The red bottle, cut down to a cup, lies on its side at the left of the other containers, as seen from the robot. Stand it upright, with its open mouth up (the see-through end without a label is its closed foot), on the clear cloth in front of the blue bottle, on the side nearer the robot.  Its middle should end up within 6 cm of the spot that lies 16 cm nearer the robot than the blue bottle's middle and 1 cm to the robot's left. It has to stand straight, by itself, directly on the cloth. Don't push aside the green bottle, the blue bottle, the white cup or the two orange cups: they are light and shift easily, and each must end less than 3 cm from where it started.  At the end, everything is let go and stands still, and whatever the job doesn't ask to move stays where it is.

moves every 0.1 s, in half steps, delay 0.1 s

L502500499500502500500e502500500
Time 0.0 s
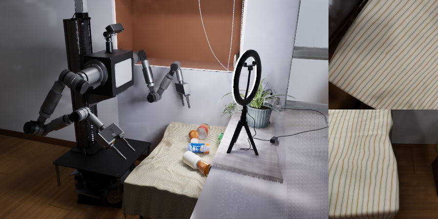C520 R457684586572563472466497406092e336662616 L541685773524597493535484408092e485667777

L504504493502508500500e502500500
L512504485504518501500e506496500
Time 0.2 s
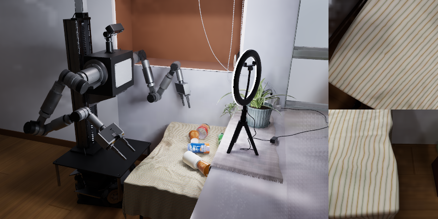C520 R457684586572563472466497406092e336662616 L542685773524597492532485407092e486667777

L518506478504528501500e511494499
L524506469504536499500e513492499
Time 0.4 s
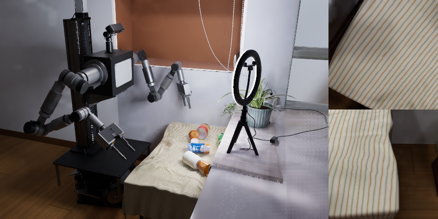C520 R457684586572563472466497406092e336662616 L544685770523597491522486403092e487666777

L530506462504542499500e516490500
L532506456504548499500e520486501
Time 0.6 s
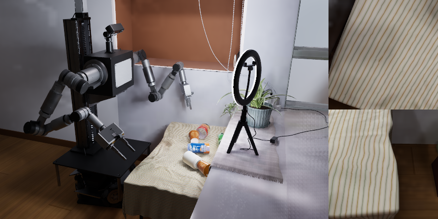C520 R457684586572563472466497406092e336662616 L548685766523597489505488401092e489665777

L533508451506554500500e525486500
L532510446506558500500e527482501
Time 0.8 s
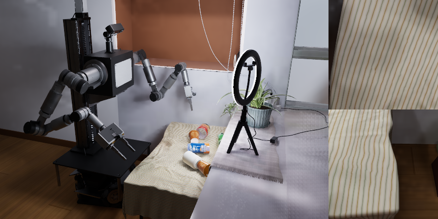C520 R457684586572563472466497406092e336662616 L552686760521597487483491402092e492663777

L531512444504560499500e527482501
L529512441502564499500e527480501
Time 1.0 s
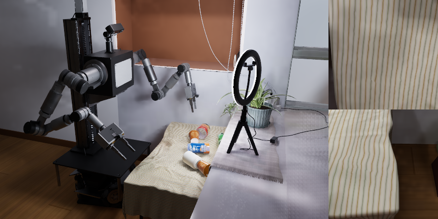C520 R457684586572563472466497406092e336662616 L556687754519597484460493408092e495661777

L525512440502564499500e529478501
L522514439500564500500e531476502
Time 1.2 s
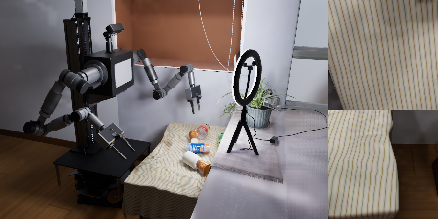C520 R457684586572563472466497406092e336662616 L559687747515597481438495422092e498658777

L519516441498564500500e531474502
L516514444496562499500e528474503
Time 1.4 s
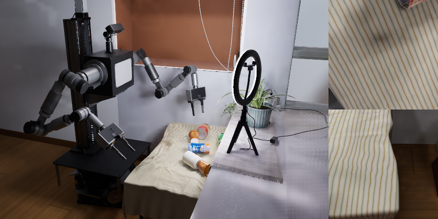C520 R457684586572563472466497406092e336662616 L561689740511597477420495440092e502655778

L511514447496560499500e528472503
L508514451494556499500e526472503
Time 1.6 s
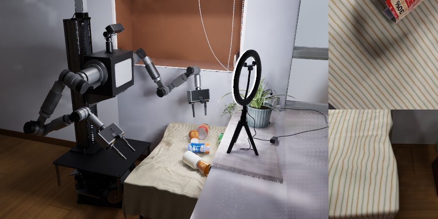C520 R457684586572563472466497406092e336662616 L563690734506596474408495461092e505652778

L507514456492552500500e524474502
L504512460492550500500e524472502
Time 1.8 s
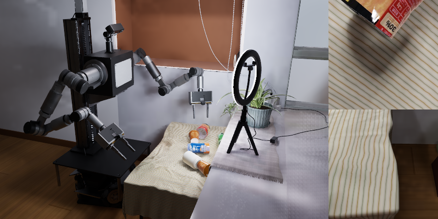C520 R457684586572563472466497406092e336662616 L564691729501596471402495481092e508649778

L503510464490546499500e522474503
L502510468488540499500e520476503
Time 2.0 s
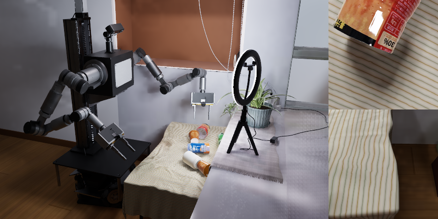C520 R457684586572563472466497406092e336662616 L564692725496595468400495500092e511646779

L503508474490534498500e516478502
L502508478490530498500e516480502
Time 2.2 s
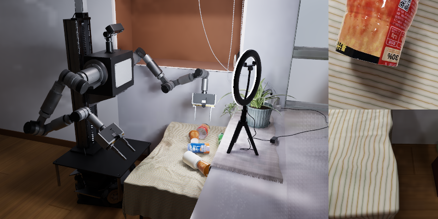C520 R457684586572563472466497406092e336662616 L565693722492593465401497514092e513643779

L501506480490526499500e514482503
L500506485492520500500e512484501
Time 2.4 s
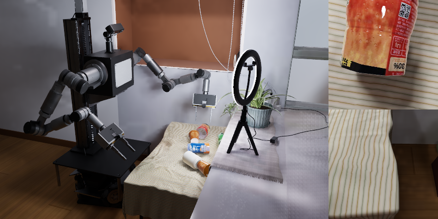C520 R457684586572563472466497406092e336662616 L565693720489592462403499525092e514641779

L501504488494516499500e508488502
L500504492496510501500e506492501
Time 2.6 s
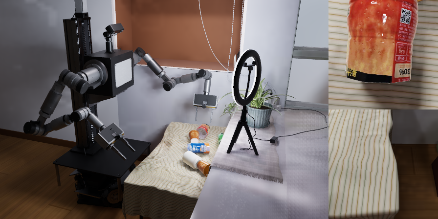C520 R457684586572563472466497406092e336662616 L566693719488591461405500531092e515639779

L499504496496506501500e502498500
L496506499e498504500
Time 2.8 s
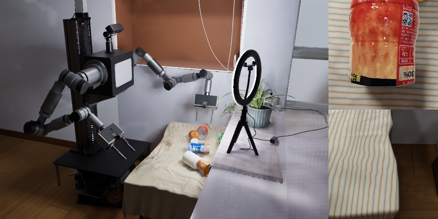C520 R457684586572563472466497406092e336662616 L566693718487591460406501534092e516638780

L496504501
L496504501
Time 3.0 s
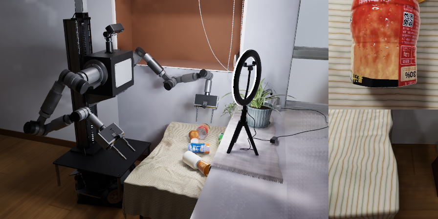C520 R457684586572563472466497406092e336662616 L566693718487591460406501534092e516638780

L496506499
L496506499
L498502501
L498502500
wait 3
L499510498498500501500
L498518493495502503500
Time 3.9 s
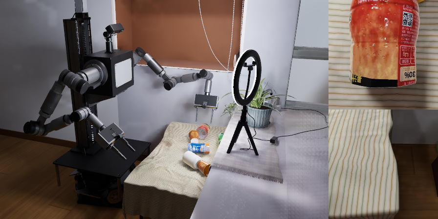C520 R457684586572563472466497406092e336662616 L566694718486590459406501534092e516639780

L496522491495502503500
L497520489496502501500
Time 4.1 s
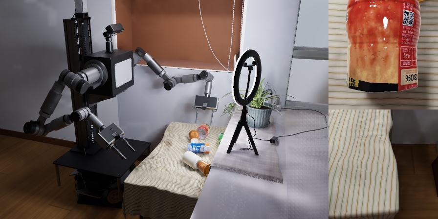C520 R457684586572563472466497406092e336662616 L566696717485589458406501535092e516639780

L497520489496502501500
L496522491
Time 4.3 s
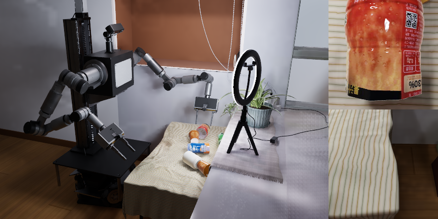C520 R457684586572563472466497406092e336662616 L565699716484589456407501536092e515639779

L496522491498500501500
L496520491
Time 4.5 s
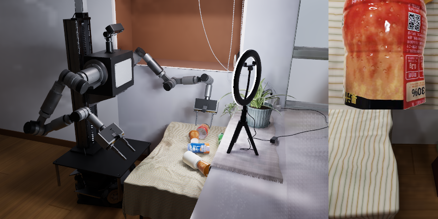C520 R457684586572563472466497406092e336662616 L565701715484588456407501536092e515640779

L498512493
L497512495
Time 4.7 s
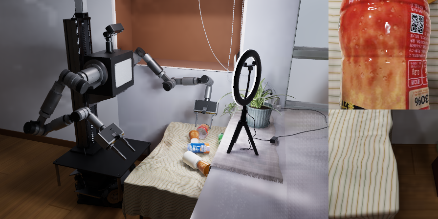C520 R457684586572563472466497406092e336662616 L565702714484588455406501535092e515640779

L498514493
L498512493
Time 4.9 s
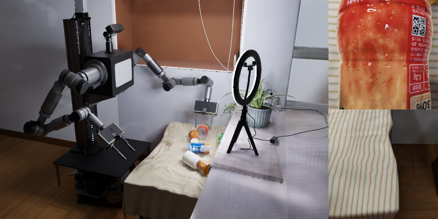C520 R457684586572563472466497406092e336662616 L564704714484588455406501535092e514640778

L497512495
L497512495
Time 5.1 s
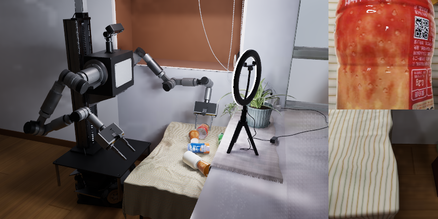C520 R457684586572563472466497406092e336662616 L564705713484588455406501535092e514640778

L499512496
L499510496
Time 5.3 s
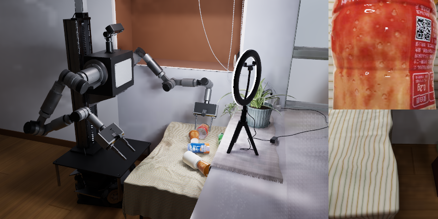C520 R457684586572563472466497406092e336662616 L564707713484588455406501535092e514641778

L499508496
L499508496
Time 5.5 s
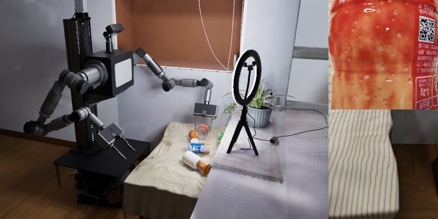C520 R457684586572563472466497406092e336662616 L564707712484588455406501535092e514641777

L499508496
L499506496
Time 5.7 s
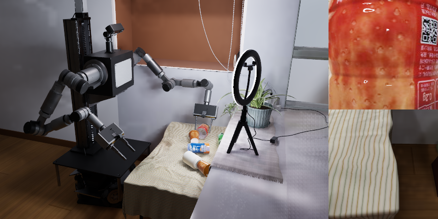C520 R457684586572563472466497406092e336662616 L564708712484588455406501535092e514641777

L499506498
L499506498
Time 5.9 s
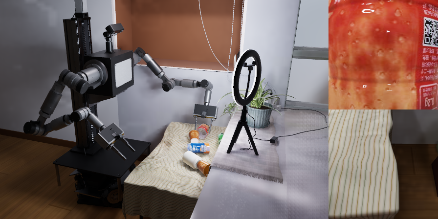C520 R457684586572563472466497406092e336662616 L564709712484588455406501535092e514641777

L499504498
L499504498
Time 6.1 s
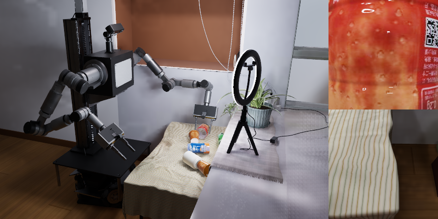C520 R457684586572563472466497406092e336662616 L564709711484588455406501535092e514641777

L500504498
L499504498
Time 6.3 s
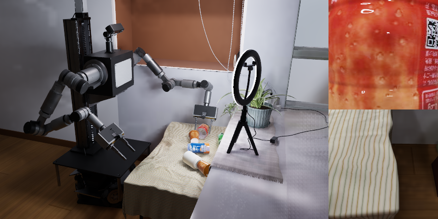C520 R457684586572563472466497406092e336662616 L563710711483588455406500535092e513641777

L499504498
hold
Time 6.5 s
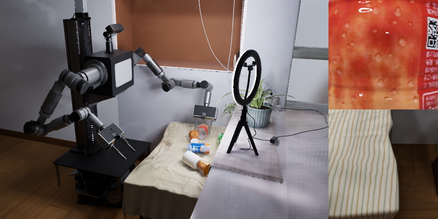C520 R457684586572563472466497406092e336662616 L564710711484588455406501535092e513641776

L499504498
L499506498
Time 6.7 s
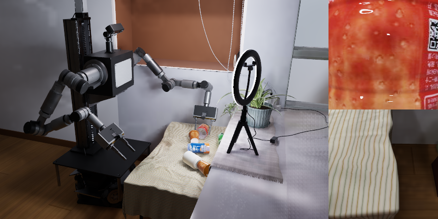C520 R457684586572563472466497406092e336662616 L563711711484588455406501535092e513641776

L500504498
L500504498
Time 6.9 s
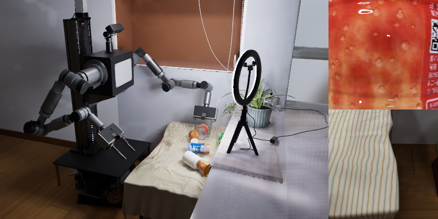C520 R457684586572563472466497406092e336662616 L563712711483588455406500535092e513641776

L499504498
hold
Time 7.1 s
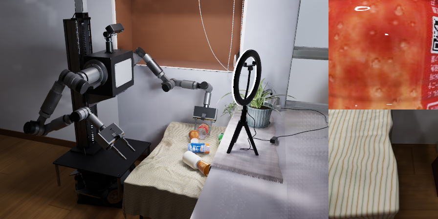C520 R457684586572563472466497406092e336662616 L563712711483588455406500535092e513641776

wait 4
L500500500498500500495
L500500500498500500495
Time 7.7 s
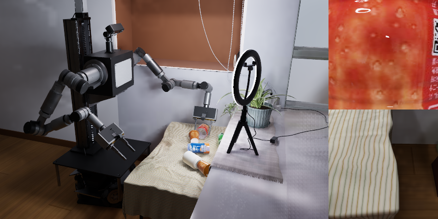C520 R457684586572563472466497406092e336662616 L563712710484588455407501536090e513641776

L500502500500500500495
L500500500500500500495
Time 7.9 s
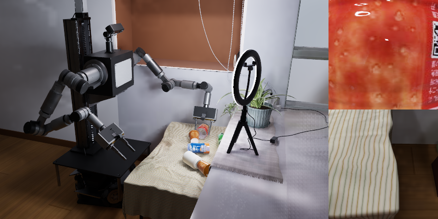C520 R457684586572563472466497406092e336662616 L563712710483588455407501536087e513641776

L500500500500500500495
L500500500500500500495
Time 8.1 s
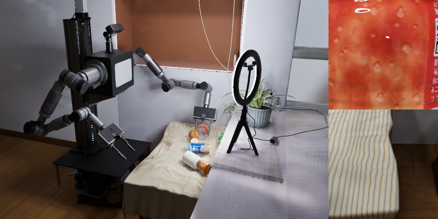C520 R457684586572563472466497406092e336662616 L563712710484588455407501536084e513641776

L500500500500500500495
L500500500500500500495
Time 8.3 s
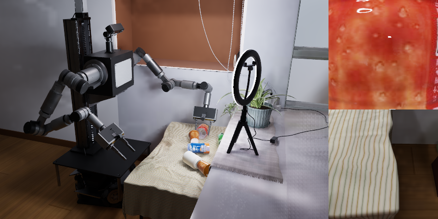C520 R457684586572563472466497406092e336662616 L563712710484588455407501536084e513641776

L500500500500500500495
L501484504500500500508
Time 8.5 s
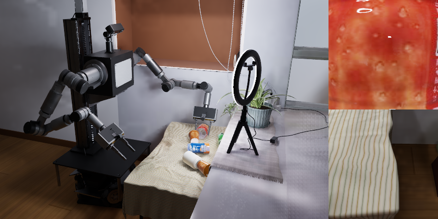C520 R457684586572563472466497406092e336662616 L563712710484588455407501536083e513641776

L502466507
L505444512500502498500
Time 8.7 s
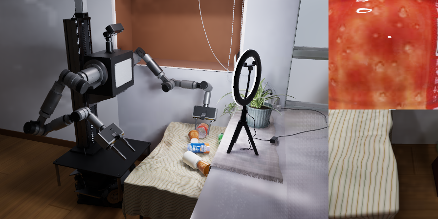C520 R457684586572563472466497406092e336662616 L563709711483588455407501536084e513641777

L506428516501506494500
L481424503503510486500
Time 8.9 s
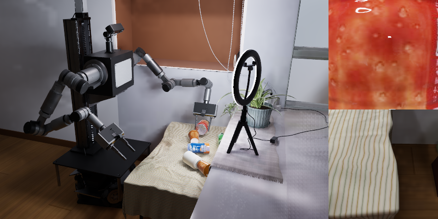C520 R457684586572563472466497406092e336662616 L563701713484588456408503538084e513642778

L453426490506514483500
L437442480506516483500
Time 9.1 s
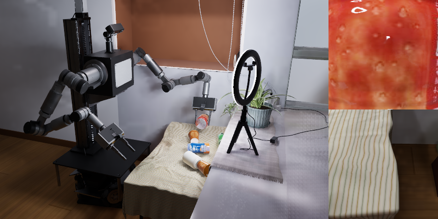C520 R457684586572563472466497406092e336662616 L559692712488590458410508543084e512644778

L433452473504514483500
L442464475504514483500
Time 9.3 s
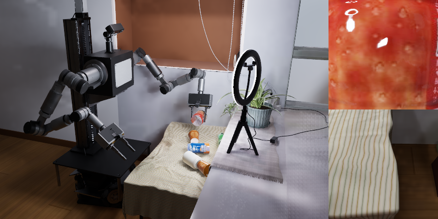C520 R457684586572563472466497406092e336662616 L552686709492591460413513547084e509647776

L453472480506516483500
L467480485506516483500
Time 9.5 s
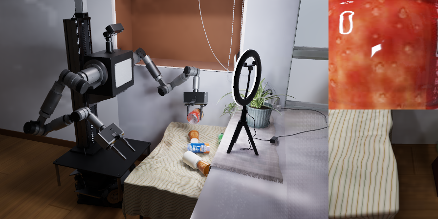C520 R457684586572563472466497406092e336662616 L547683706496593463417518553084e507649775

L478488488506514483500
L481496487506514483500
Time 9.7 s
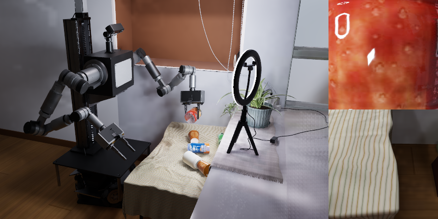C520 R457684586572563472466497406092e336662616 L544682705500594465421522558084e506649774

L481498485504516483500
L483502485504514483500
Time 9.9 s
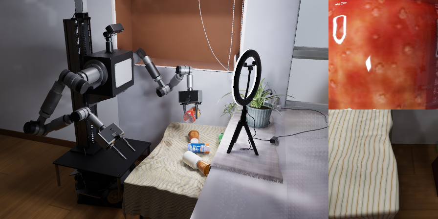C520 R457684586572563472466497406092e336662616 L542682704505594467427526563084e506650773

L484508483505514481500
L486510482507516481500
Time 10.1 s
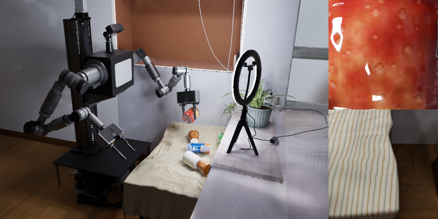C520 R457684586572563472466497406092e336662616 L540682702510594468432529567084e505651773

L488512482506514483500
L488512482504514483500
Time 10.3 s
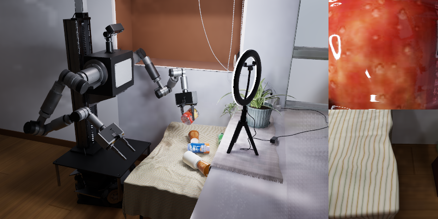C520 R457684586572563472466497406092e336662616 L539684700514594470438532572084e504652773

L488512482504516483500
L488512482506514483500
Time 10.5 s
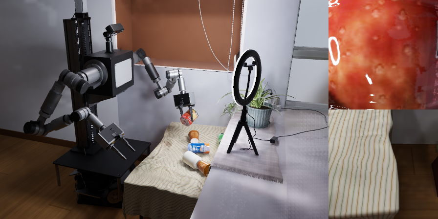C520 R457684586572563472466497406092e336662616 L537685698519594471445535576084e503653773

L488512481507514481500
L488512481505514481500
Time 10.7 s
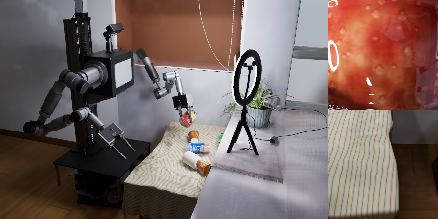C520 R457684586572563472466497406092e336662616 L536686696524593472451536580084e502654772

L488512482504514483500
L488512482506516483500
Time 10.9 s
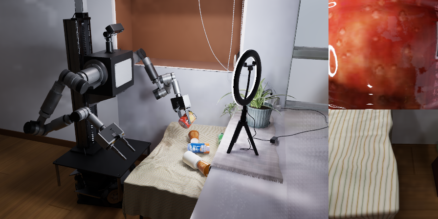C520 R457684586572563472466497406092e336662616 L535687693529592472458538583084e502654772

L488512482506516483500e474518487
L488512482504514483500e465524485
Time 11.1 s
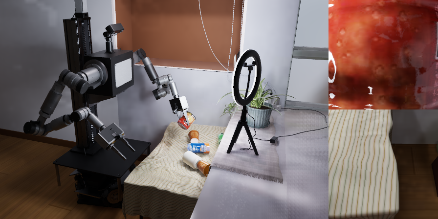C520 R457684586572563472466497406092e336662616 L534689692534590472467539586084e499656771

L486512480504514483500
L488512481506514483500
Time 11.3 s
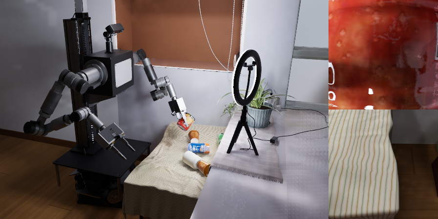C520 R457684586572563472466497406092e336662616 L532690690538588472474539588084e497658770

L488512482507514481500e466522489
L488512482505516481500e455528489
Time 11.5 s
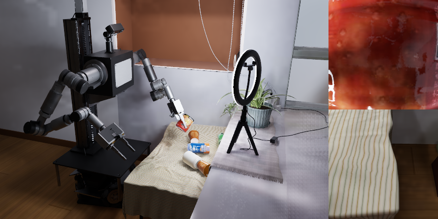C520 R457684586572563472466497406092e336662616 L531691688543586472482538591084e494659770

L486514482504514483500
L488514482506514483500
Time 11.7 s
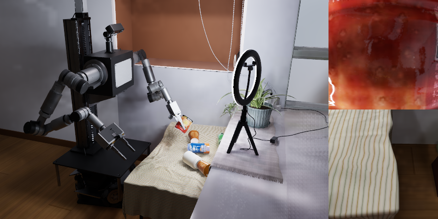C520 R457684586572563472466497406092e336662616 L529693686547583471489538592084e491661769

L488512481506514483500e464520495
L488510481504514483500e454526495
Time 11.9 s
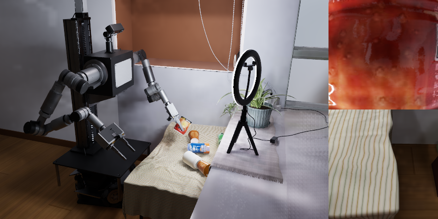C520 R457684586572563472466497406092e336662616 L529694684551581471498535594084e488663768

L484512482504514484500
L486512482504516483500
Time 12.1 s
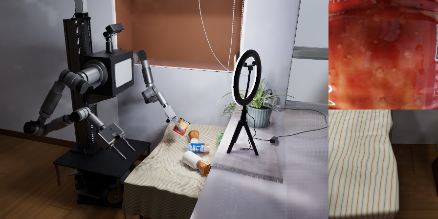C520 R457684586572563472466497406092e336662616 L527695681554578469505534594084e484666768

L488512481505516481500e439528497
L486514482506514483500e435526496
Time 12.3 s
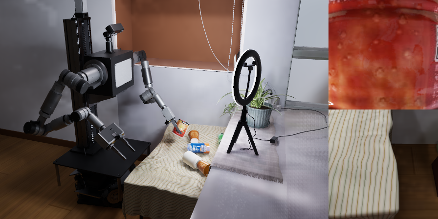C520 R457684586572563472466497406092e336662616 L526696679558574467514531594084e479668768

L486514482506512485500
L486512482504514483500
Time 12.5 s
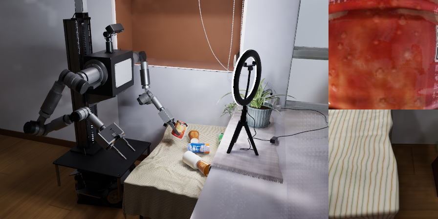C520 R457684586572563472466497406092e336662616 L525698678561572466520528594084e474670768

L488512482505516481500e445518505
L486514482504514483500e447516505
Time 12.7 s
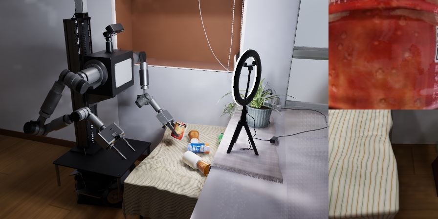C520 R457684586572563472466497406092e336662616 L523699675564567463528524593084e469672769

L486512482504514484500
L486512482506514483500
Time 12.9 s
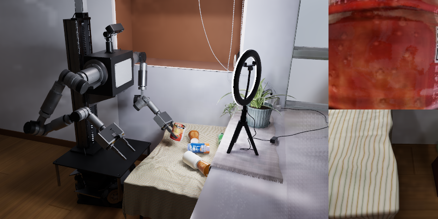C520 R457684586572563472466497406092e336662616 L521700673566564461534522592084e465673770

L486512480507514481500e460510504
L486512482506514483500e461510509
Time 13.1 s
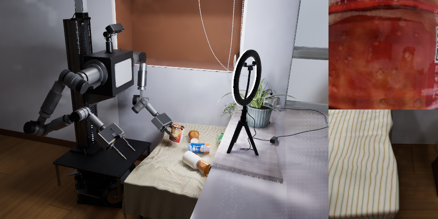C520 R457684586572563472466497406092e336662616 L520702671569560459541515590084e462674771

L486512482504514483500
L486514482504514483500
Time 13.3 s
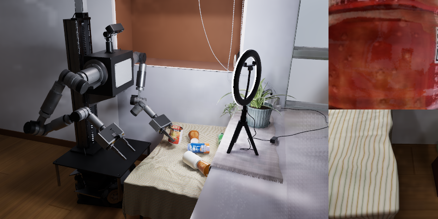C520 R457684586572563472466497406092e336662616 L519702669570556456546511588084e459675771

L488512482506514485500e473506508
L492506490502508490500e466504504
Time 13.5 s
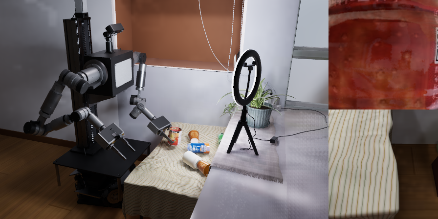C520 R457684586572563472466497406092e336662616 L518704667571553454551506586084e457676772

L494508492501506494500
L492512490502506492500
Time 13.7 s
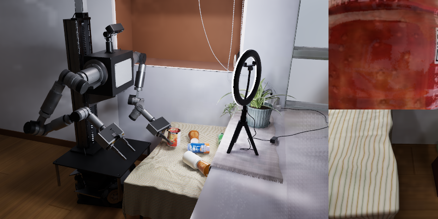C520 R457684586572563472466497406092e336662616 L517705666571552452553505585084e455676773

L494510490502506492500e468502498
L496510493503504495500e455502497
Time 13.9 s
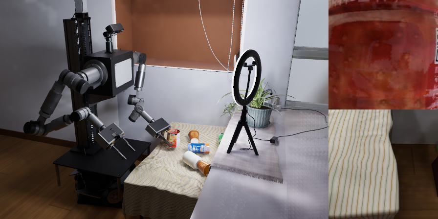C520 R457684586572563472466497406092e336662616 L516706665572550451556502583084e452676773

L491512494500502498500
L493510494500502498500
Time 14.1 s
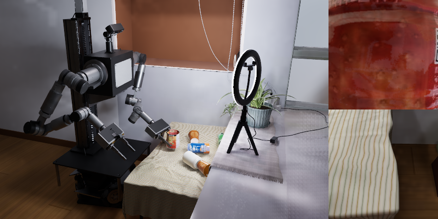C520 R457684586572563472466497406092e336662616 L516707664572549451556501583084e450676772

L497510495500502498500e468498496
L499508496e456498493
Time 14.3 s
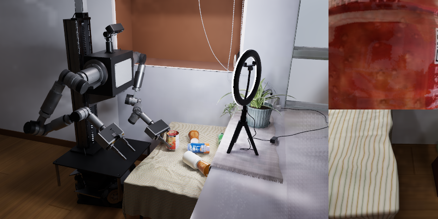C520 R457684586572563472466497406092e336662616 L516708664572548450557500582084e447676772

L497510497
L499508498
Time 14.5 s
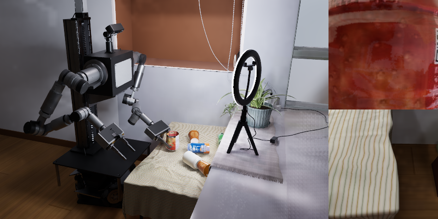C520 R457684586572563472466497406092e336662616 L515709664572549450557500582084e444676772

L498508500e468496494
L498506500e461494492
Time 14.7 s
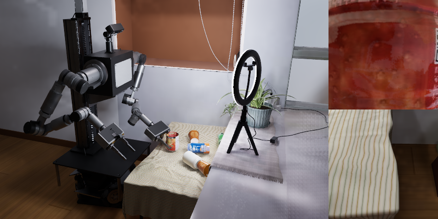C520 R457684586572563472466497406092e336662616 L515710664572548450557500582084e442676771

L496506499
L499506498
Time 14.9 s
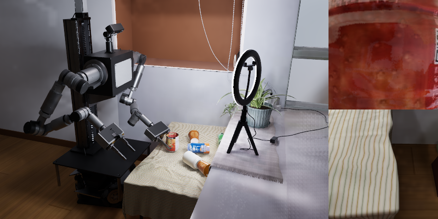C520 R457684586572563472466497406092e336662616 L515711664572548450557500582084e440675771

L500504498
L500504500e475494494
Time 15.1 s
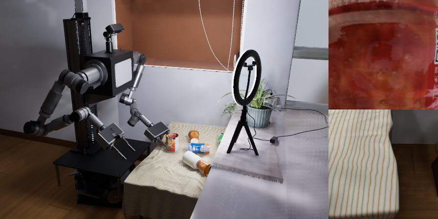C520 R457684586572563472466497406092e336662616 L515712664572549450557500582084e439675770

Le469494492
L498504500
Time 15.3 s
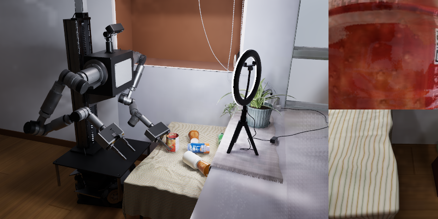C520 R457684586572563472466497406092e336662616 L515712664572549450557500582084e437674770

L500506500
L500504500
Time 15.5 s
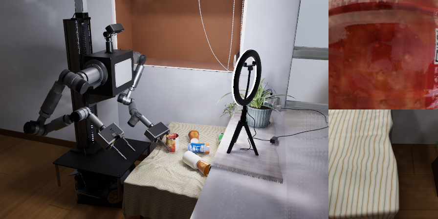C520 R457684586572563472466497406092e336662616 L515712663572549450557500582084e436674769

L500504498
L500504498
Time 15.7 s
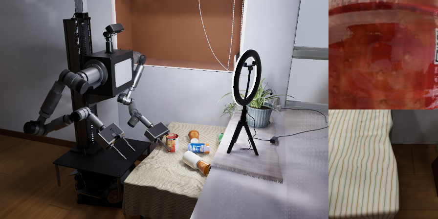C520 R457684586572563472466497406092e336662616 L515713663572549450557500582084e436674769

L500504500e486496497
L500506500e486496497
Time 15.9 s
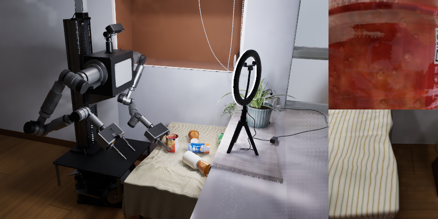C520 R457684586572563472466497406092e336662616 L515713663572548450557500582084e435674769

L498506500
hold
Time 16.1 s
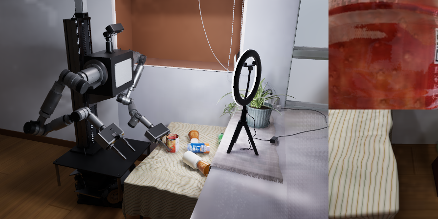C520 R457684586572563472466497406092e336662616 L515713663572548450557501582084e435674768

hold
hold
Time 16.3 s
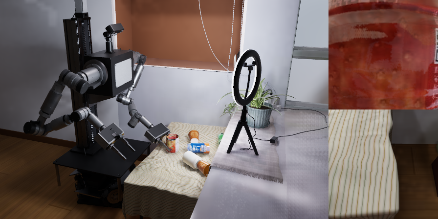C520 R457684586572563472466497406092e336662616 L515713663572548450557500582084e435674768

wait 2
L500500500500500498514
L500500500500500498509
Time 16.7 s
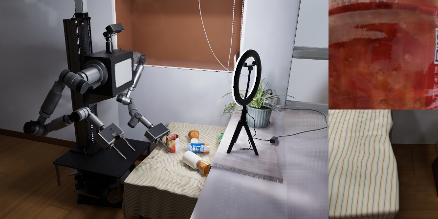C520 R457684586572563472466497406092e336662616 L515714663572548450557500582087e435674768

hold
hold
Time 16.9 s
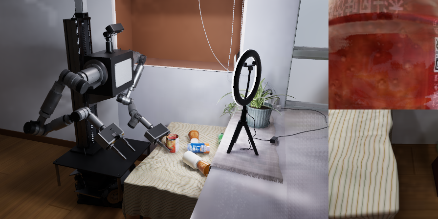C520 R457684586572563472466497406092e336662616 L515714663572548450557500582092e435674768

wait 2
L495488505
L488478507
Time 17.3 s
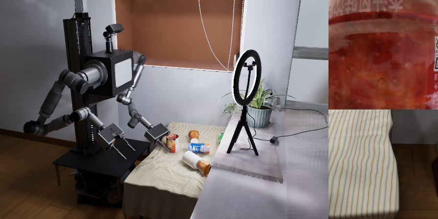C520 R457684586572563472466497406092e336662616 L515713664572548450557500582092e434674769

L475460516
L467442525
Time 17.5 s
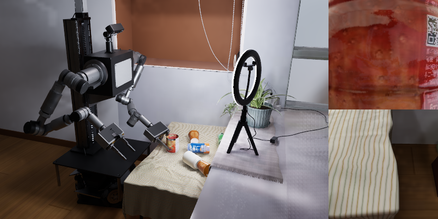C520 R457684586572563472466497406092e336662616 L513708665573547450557499582092e431674770

L463440524
L463442524
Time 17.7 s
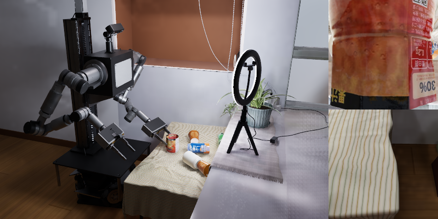C520 R457684586572563472466497406092e336662616 L509701668573547450557500582092e426673772

L473458518e448484501
L483474510e453482496
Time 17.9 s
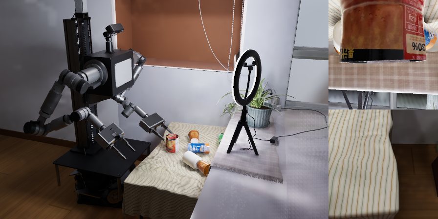C520 R457684586572563472466497406092e336662616 L505696670572548450557499582092e421672772

L493488504
hold
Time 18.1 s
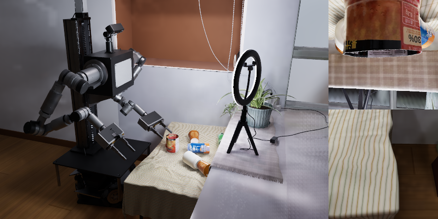C520 R457684586572563472466497406092e336662616 L505695671572548450557500582092e418671772

hold
hold
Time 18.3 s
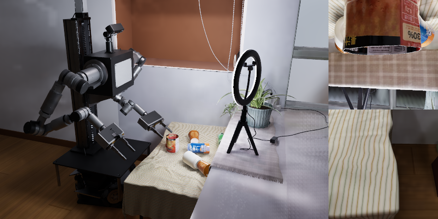C520 R457684586572563472466497406092e336662616 L505695671572548450557500582092e418670772

hold
hold
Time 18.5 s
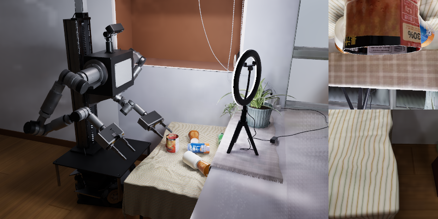C520 R457684586572563472466497406092e336662616 L505695671572548450557500582092e418670772

hold
hold
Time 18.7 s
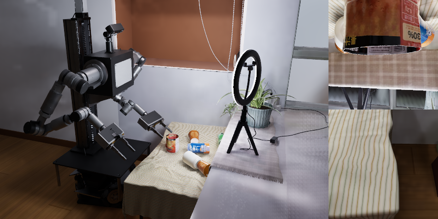C520 R457684586572563472466497406092e336662616 L505695671572548450557500582092e418670772

hold
hold
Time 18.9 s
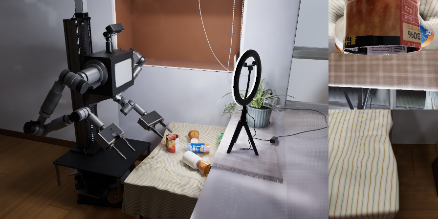C520 R457684586572563472466497406092e336662616 L505695671572548450557500582092e418670772

hold
hold
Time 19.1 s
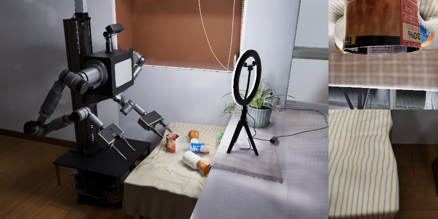C520 R457684586572563472466497406092e336662616 L505695671572548450557500582092e418670772

hold
hold
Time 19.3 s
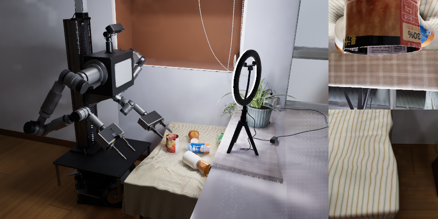C520 R457684586572563472466497406092e336662616 L505695671572548450557500582092e418670772

done
